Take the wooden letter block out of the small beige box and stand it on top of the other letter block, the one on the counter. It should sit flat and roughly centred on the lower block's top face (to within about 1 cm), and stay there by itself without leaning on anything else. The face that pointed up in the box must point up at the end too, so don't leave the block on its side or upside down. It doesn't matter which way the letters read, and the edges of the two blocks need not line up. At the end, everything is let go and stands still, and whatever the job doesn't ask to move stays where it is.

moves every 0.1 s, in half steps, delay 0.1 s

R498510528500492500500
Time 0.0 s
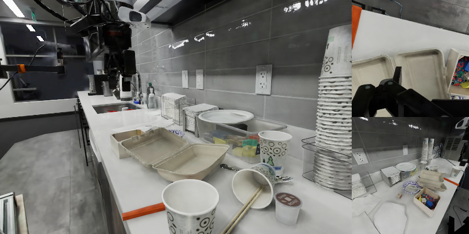C512 R457513388494600499435497576087e371427310

R496522555501482498500
R492532582502476497500
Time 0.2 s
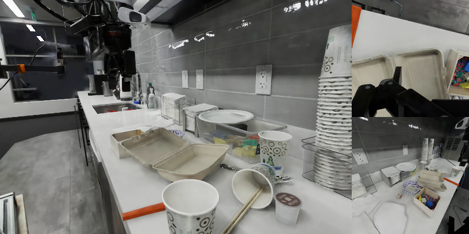C512 R456514389494600499434497575087e372427310

R495528574501478498500
R497530578501476498500
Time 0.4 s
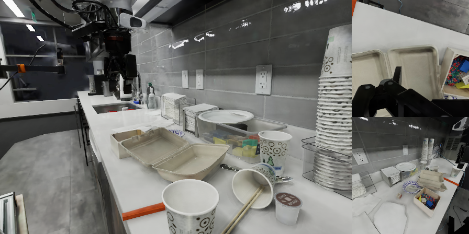C512 R455516394495600498430498571087e374426312

R500530582503474499500
R500532592503472499500
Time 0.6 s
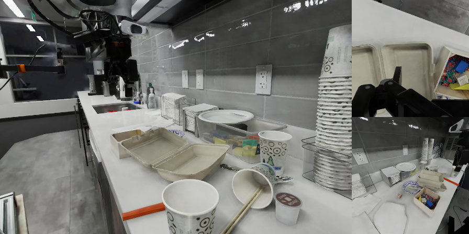C512 R455519399496600498426499567087e377425314

R500526578503478499500
R501530580503476499461
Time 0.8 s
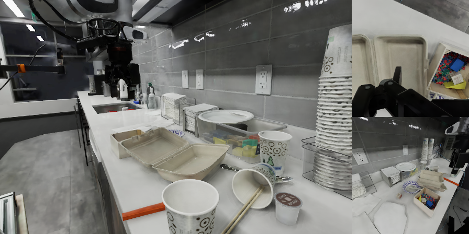C512 R454522406497600498421499562087e381424318

R501534583504474501461
R498540591504472501463
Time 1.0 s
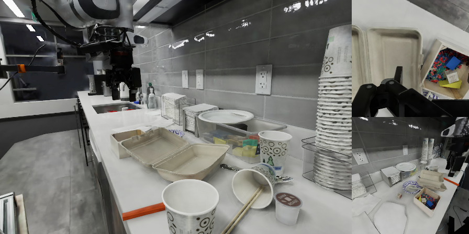C512 R454524409498600498419499558081e383424320

R500532575502476501472
R499538577502476501481
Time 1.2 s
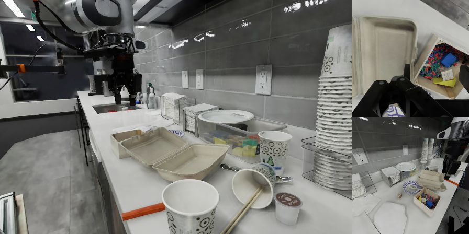C512 R453527415498600498415499553062e386423324

R502542579503474499490
R502550586503472499500
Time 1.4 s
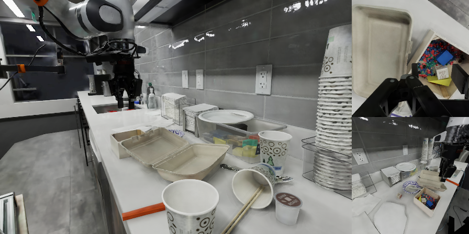C512 R452530420498600498413499548048e389423328

R503542570503476499500
R504548568501476498500
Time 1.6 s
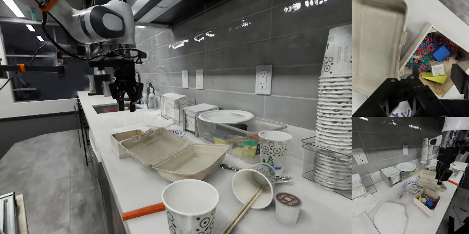C512 R451535426498600499409499542048e392423332

R507554568502474497500
R506560569501470496500
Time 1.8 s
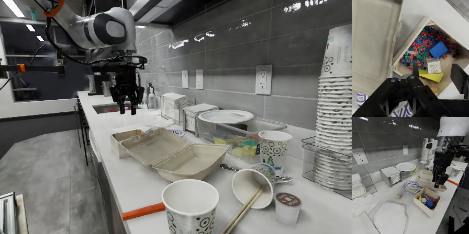C512 R451537429498600500408499538048e395424335

R505552559501474496500
R507550551499482497500
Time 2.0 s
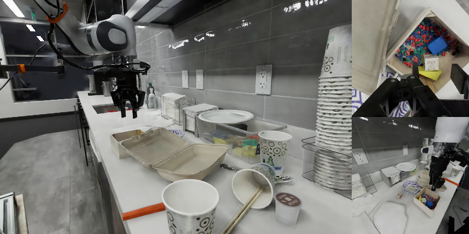C512 R451542433499600500405499532048e397424339

R511544541499490497500
R511540534499494497500
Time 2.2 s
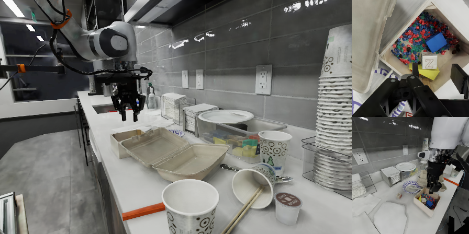C512 R450546436499600500404499529048e400425343

R510534531
R508528527
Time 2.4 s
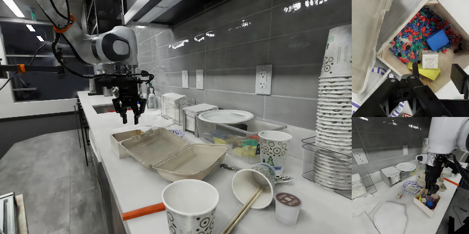C512 R451550438499600500404499528048e402426346

R507522524
R506518523
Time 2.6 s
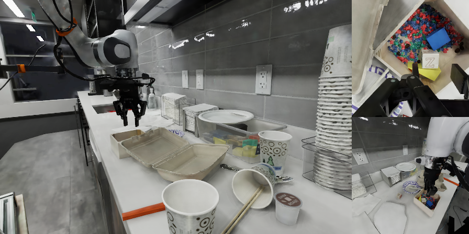C512 R451551439499600499404499527048e403427347

R507518522
R507516522
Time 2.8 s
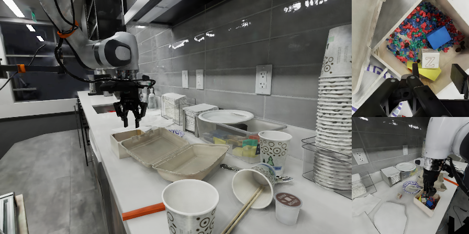C512 R451553440499600500404499527048e404427349

R507518522
R506512519
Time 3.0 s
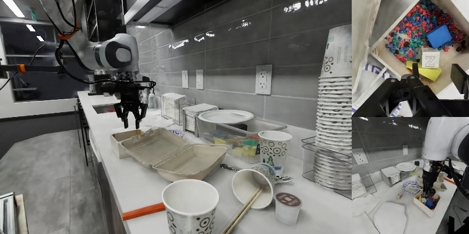C512 R451554441499600500404499526048e405428350

R507508515
R507502512
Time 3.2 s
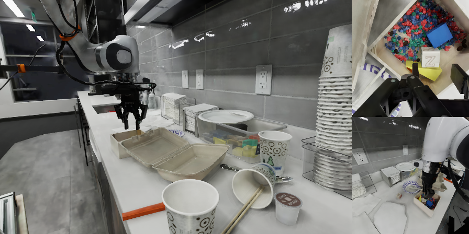C512 R451555442499600499403499526048e405428351

R507500512
R507498512
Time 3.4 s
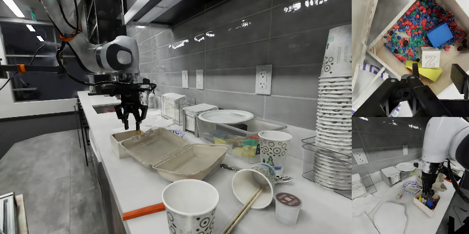C512 R451555442499600500403499526048e406428351

R506498509
R506500509
R506500509
R506500509
R506500509
R506500509
R504500508
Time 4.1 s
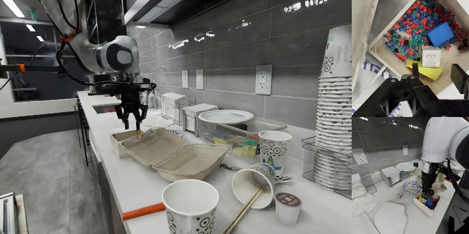C512 R451555442500600500404500526048e406428351

R503500507
R502500504
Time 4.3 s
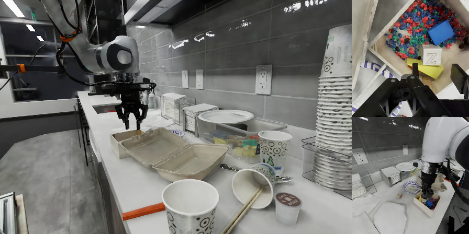C512 R451555443500600500404500527048e406428351

hold
hold
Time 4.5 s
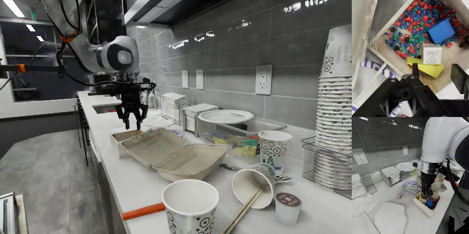C512 R451555443500600500404500527048e406429351

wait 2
R492512490500498500500
R484522482500496500500
R484540482
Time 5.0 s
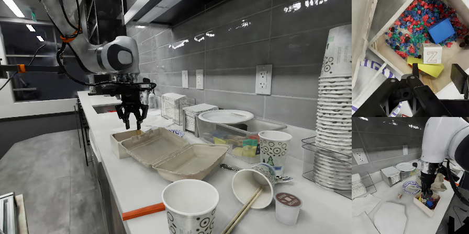C512 R451556443500600500404500527048e406429352

R486548481
R491550484
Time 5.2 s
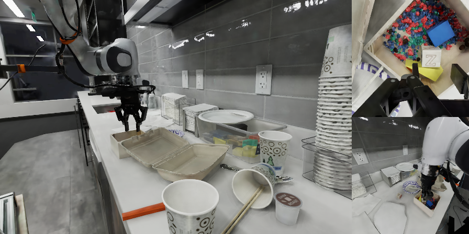C512 R450558443500600500403500526048e406429352

R495544489
R497536491
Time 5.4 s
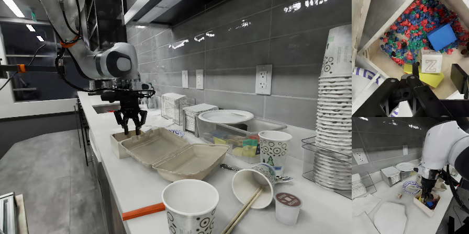C512 R450563442500600500403500525048e408430354

R498530492
R498524489
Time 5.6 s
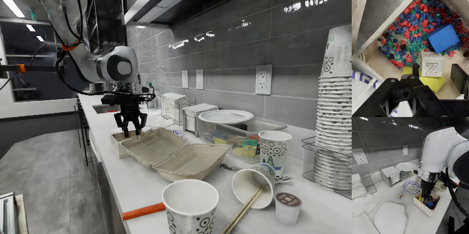C512 R450565442500600500403500525048e409431355

R498522489
R499522487
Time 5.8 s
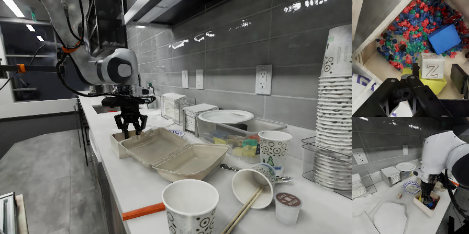C512 R450567443500600500403500525048e409431356

R499520487
R499516487
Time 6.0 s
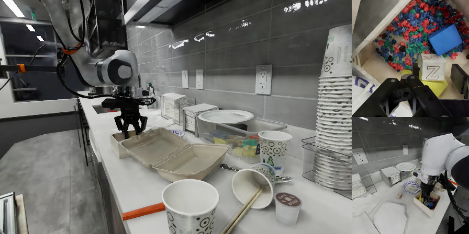C512 R450568443500600500403500525048e410431357

R499510487
R501504488
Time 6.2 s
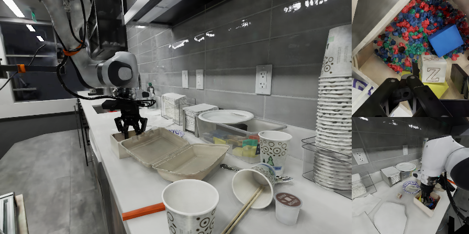C512 R449569443500600500403500525048e410432357

R501502488
R501500488
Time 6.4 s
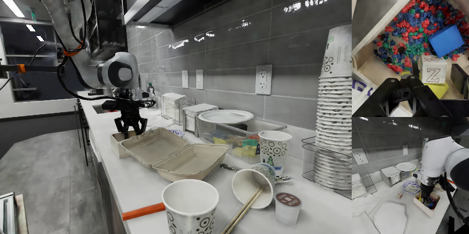C512 R449569443500600500403500525048e410432357

R502500487
R502500487
R501500488
R501500488
R502500487
R502500487
R502500487
R502500487
R503500492500500500491
R504500501500500500491
R502500501501500498460
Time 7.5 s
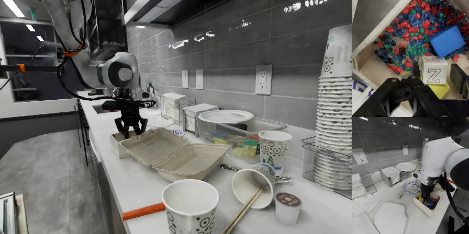C512 R450569442500600500403500525042e410432357

R502500501500500500461
R502500501500500500463
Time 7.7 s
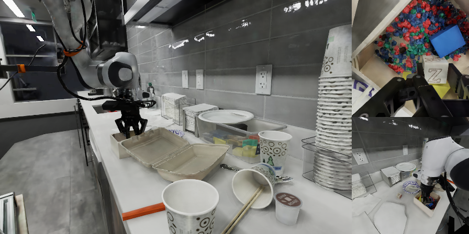C512 R450569443500600500403500525033e410432357

R501500498500500500470
R501500498500500500470
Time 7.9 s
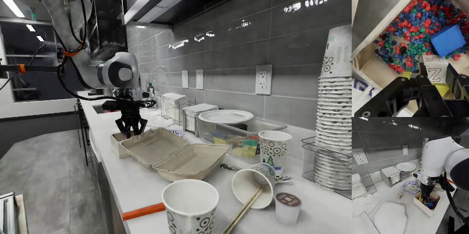C512 R450569443500600500403500525029e410432357

R501500498500500500470
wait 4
R498462496
R497424493
R498388499
R499362502
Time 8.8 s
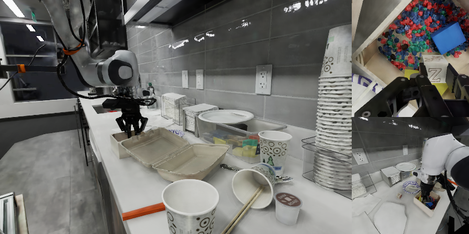C512 R451566443501600501403501525029e409431356

R508382527
R517412550
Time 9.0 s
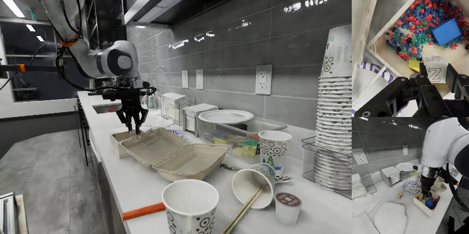C512 R452557444503600501403503526029e406429352

R526446569497498508490
R518474558497498508490
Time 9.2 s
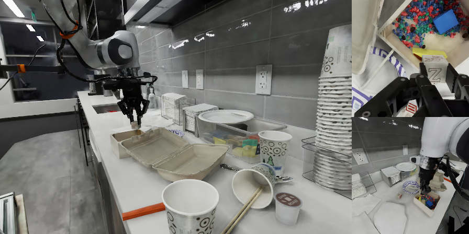C512 R455548448504600502404504526029e406428351

R524494567496498509490
R531504575496498509490
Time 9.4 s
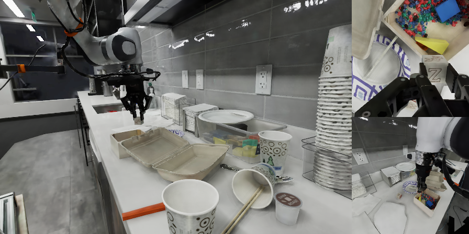C512 R457547451504600502404503526029e407429353

R539506585494496508490
R530506569495496507490
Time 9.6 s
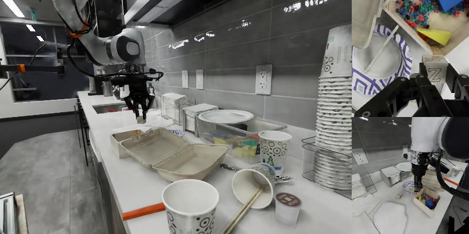C512 R459547455503600502404502527029e409431356

R534510571495496507490
R539514575494496505490
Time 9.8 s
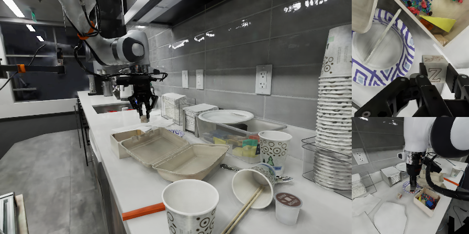C512 R462548462502600502404501527029e413434361

R544514578495496504490
R535512565495496504490
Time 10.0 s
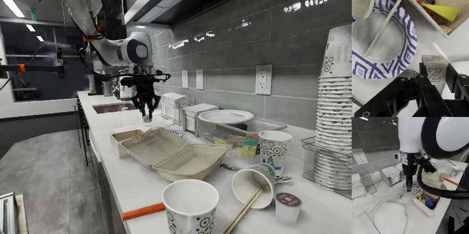C512 R465548467502600502404501527029e416437365

R530516559495496504490
R527518550495496504490
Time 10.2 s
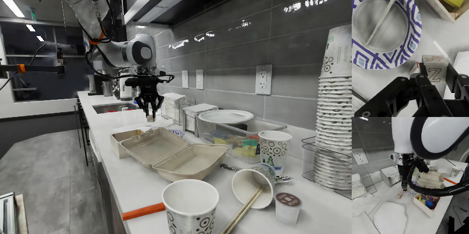C512 R467550470502600503404501527029e418440368

R523516545493496503490
R520514538493498503490
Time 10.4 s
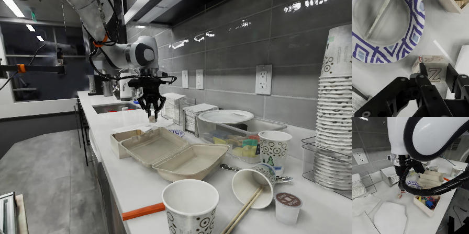C512 R469551473502600502404501526029e419442370

R516512533495498504490
R514510529495498504490
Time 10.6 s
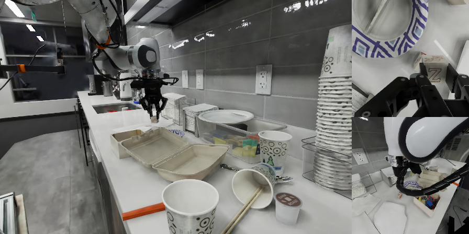C512 R470552476502600502403501526029e421444373

R511508522495498504490
R510506521495498504490
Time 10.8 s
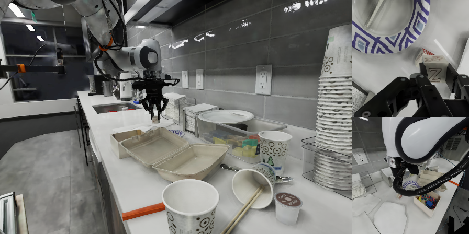C512 R472553478501600502404501526029e422446374

R508506520495498504490
R509506518496498502490
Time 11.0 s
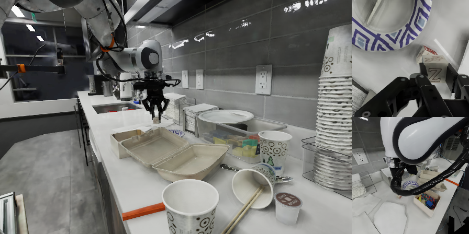C512 R472554479501600502404501526029e423448375

R505504513494498501490
R503502509493498503490
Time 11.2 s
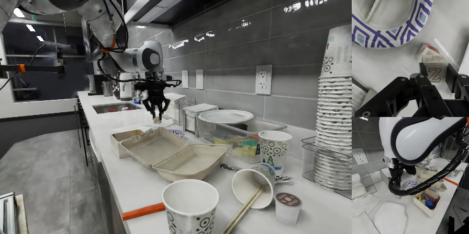C512 R473554480501600502404501526029e423449376

R499500504495498504490
R499498502495498504490
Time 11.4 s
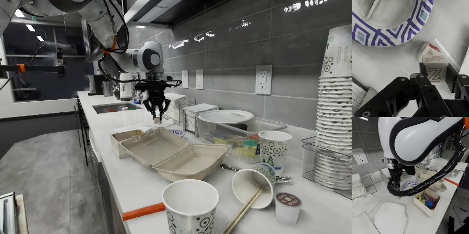C512 R473555481501600502403501526029e423449377

hold
R497498501495498504490
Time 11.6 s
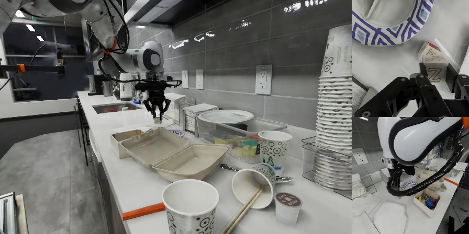C512 R473555481501600502403501526029e423450377

R497498501495498504490
R497512501
R496522499
R496530499
R497530501
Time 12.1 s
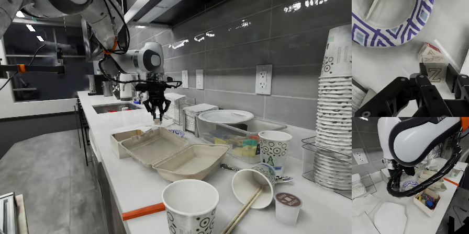C512 R473556481501600501403501526029e424450378

R498526503
R501522506
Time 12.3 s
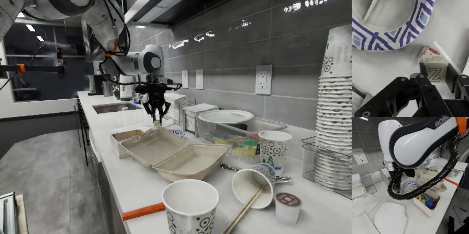C512 R473559480500600500403500526029e424451378

R500520507
R502520508
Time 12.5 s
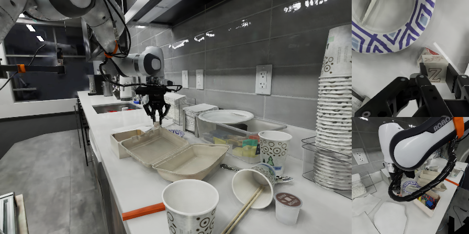C512 R473560480500600500403500526029e424452379

R500520507
R500514507
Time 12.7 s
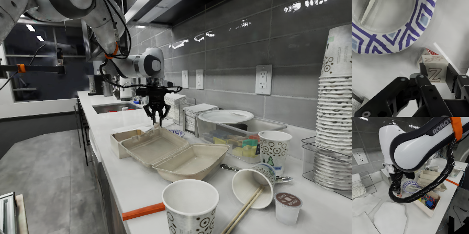C512 R473562480500600500403500526029e425452379

R500508507
R501504506
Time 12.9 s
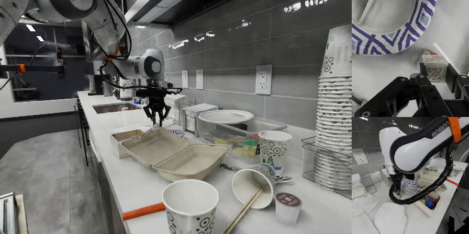C512 R473563480500600500403500526029e425453379

R501502506
R501502506
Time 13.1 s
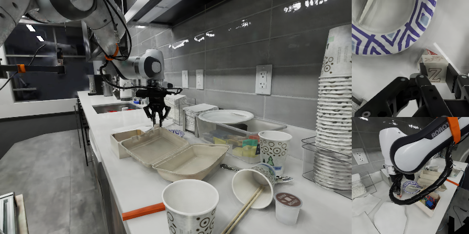C512 R473563481500600500403500526029e425453379

R501502506
R501502506
R501502506
R501500506
R501500506
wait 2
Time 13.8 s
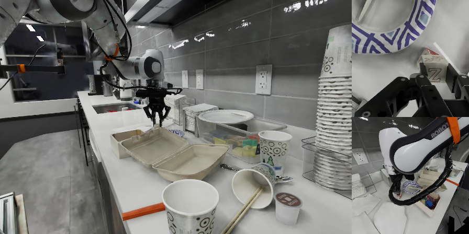C512 R473563481500600500403500526029e425453380

hold
hold
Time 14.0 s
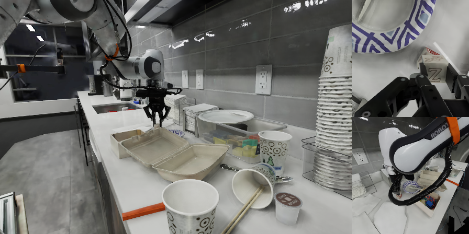C512 R473563481500600500403500526029e425453380

hold
hold
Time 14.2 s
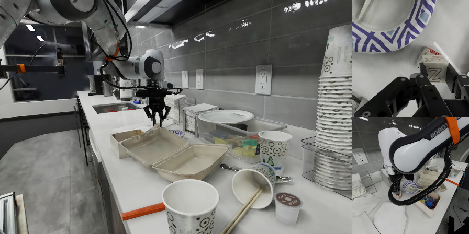C512 R473563481500600500403500526029e425453380

R499500497500498500519
R499500497500498500519
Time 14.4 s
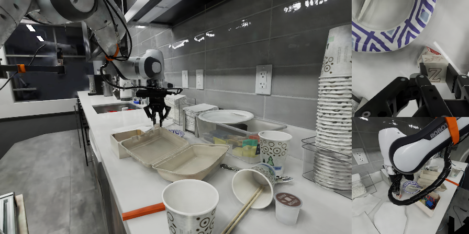C512 R473563481500600500403500526029e425453380

R499500497500498500519
R499500497500498500513
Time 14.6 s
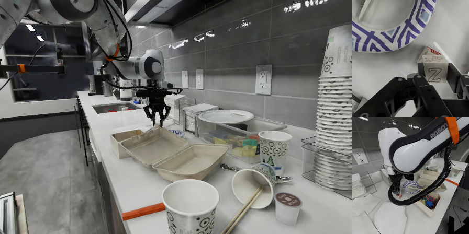C512 R473563481500600500403500526039e425453380

R499500497500498500505
hold
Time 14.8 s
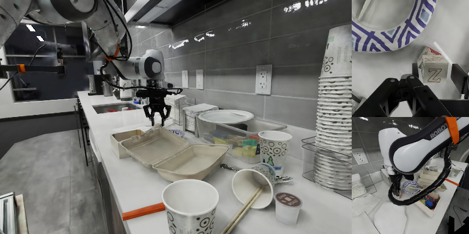C512 R473563481500600500403500525048e425453380

hold
hold
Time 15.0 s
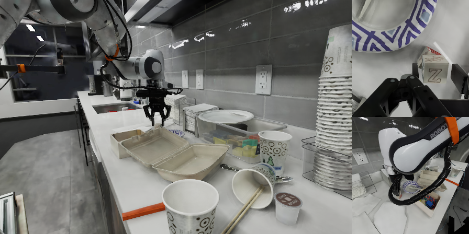C512 R473563481500600500403500525048e425453380

hold
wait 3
R498450499500500500540
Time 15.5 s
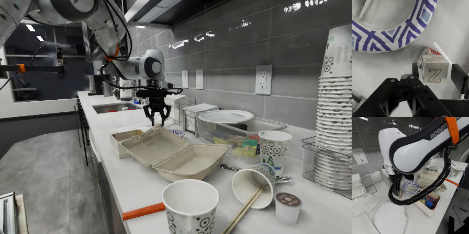C512 R473563481500600500403500525048e425453380

R498400499500500500540
R498404496500500500537
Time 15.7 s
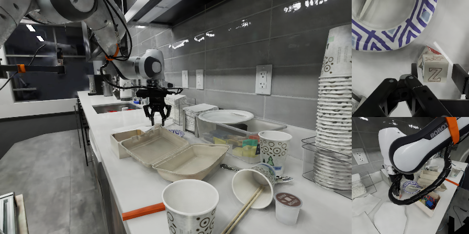C512 R473561482500600501403500525055e425453379

R493424493497502501529
R490460490498502503520
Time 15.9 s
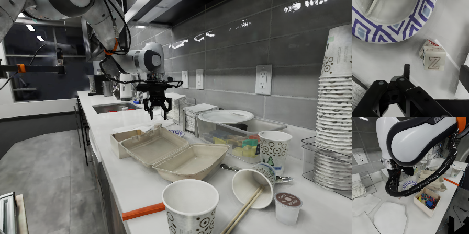C512 R474554482502600501403501525072e424451378

R487486491497502505512
R488496492497502505500
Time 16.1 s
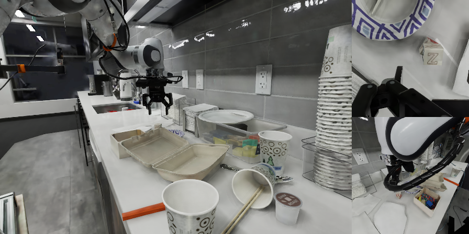C512 R474551482502600502403502525088e423449377

R488496492497502505500
R488496492497502505500
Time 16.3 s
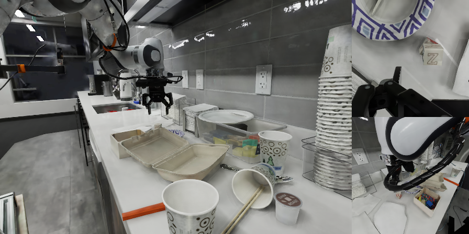C512 R474551482502600502403502525088e423449377

R488496492497502505500
R488496492497502505500
R491496496
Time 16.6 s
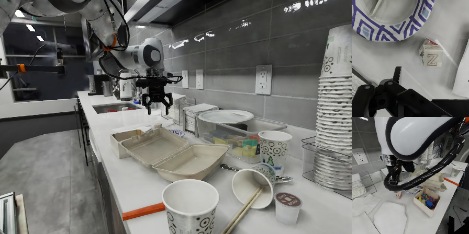C512 R474551481502600500403502525088e423449377

R491494499
R493494503
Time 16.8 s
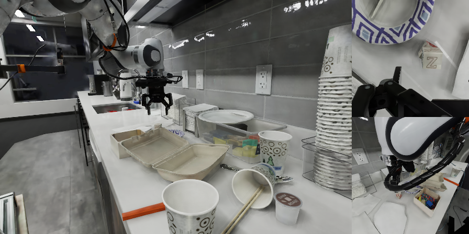C512 R474552481501600500403501525088e423449377

R493492503
R493492503
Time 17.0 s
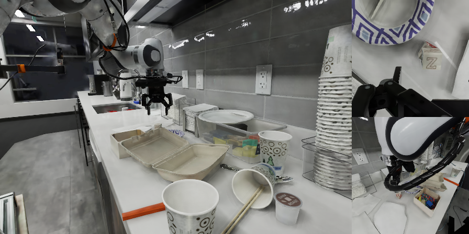C512 R474551481501600500403501525088e423449377

R495492504
R495492504
R495492504
R495492504
R495492504
R495494504
R496496502
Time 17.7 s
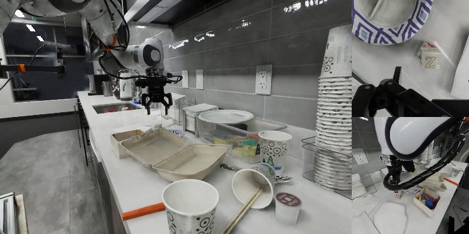C512 R473551481501600500403501525088e423449377

hold
hold
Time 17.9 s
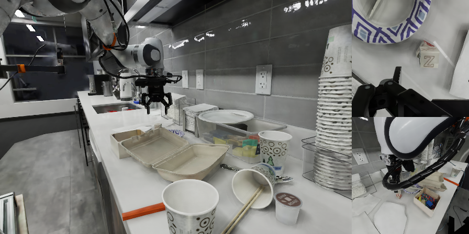C512 R473551481500600500403500525088e423449377

hold
hold
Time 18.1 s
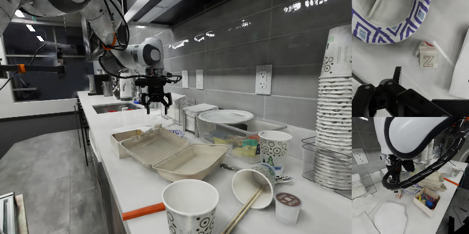C512 R473551481500600500403500525088e423449377

hold
hold
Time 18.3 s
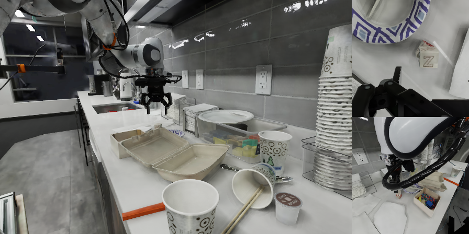C512 R473551481500600500403500525088e423449377

hold
hold
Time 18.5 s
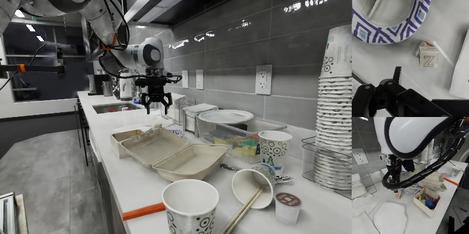C512 R473551481500600500403500525088e423449377

hold
hold
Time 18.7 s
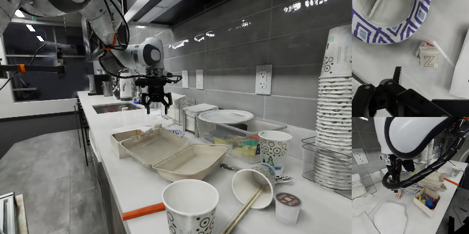C512 R473551481500600500403500525088e423449377

hold
hold
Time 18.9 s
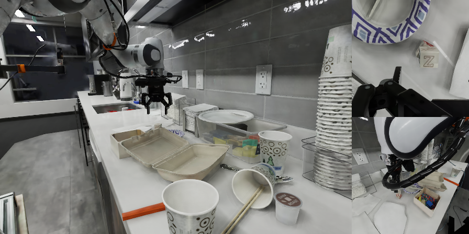C512 R473551481500600500403500525088e423449377

hold
hold
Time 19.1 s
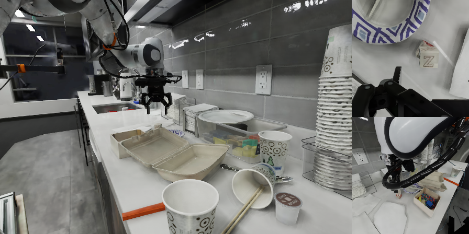C512 R473551481500600500403500526088e423449377

done
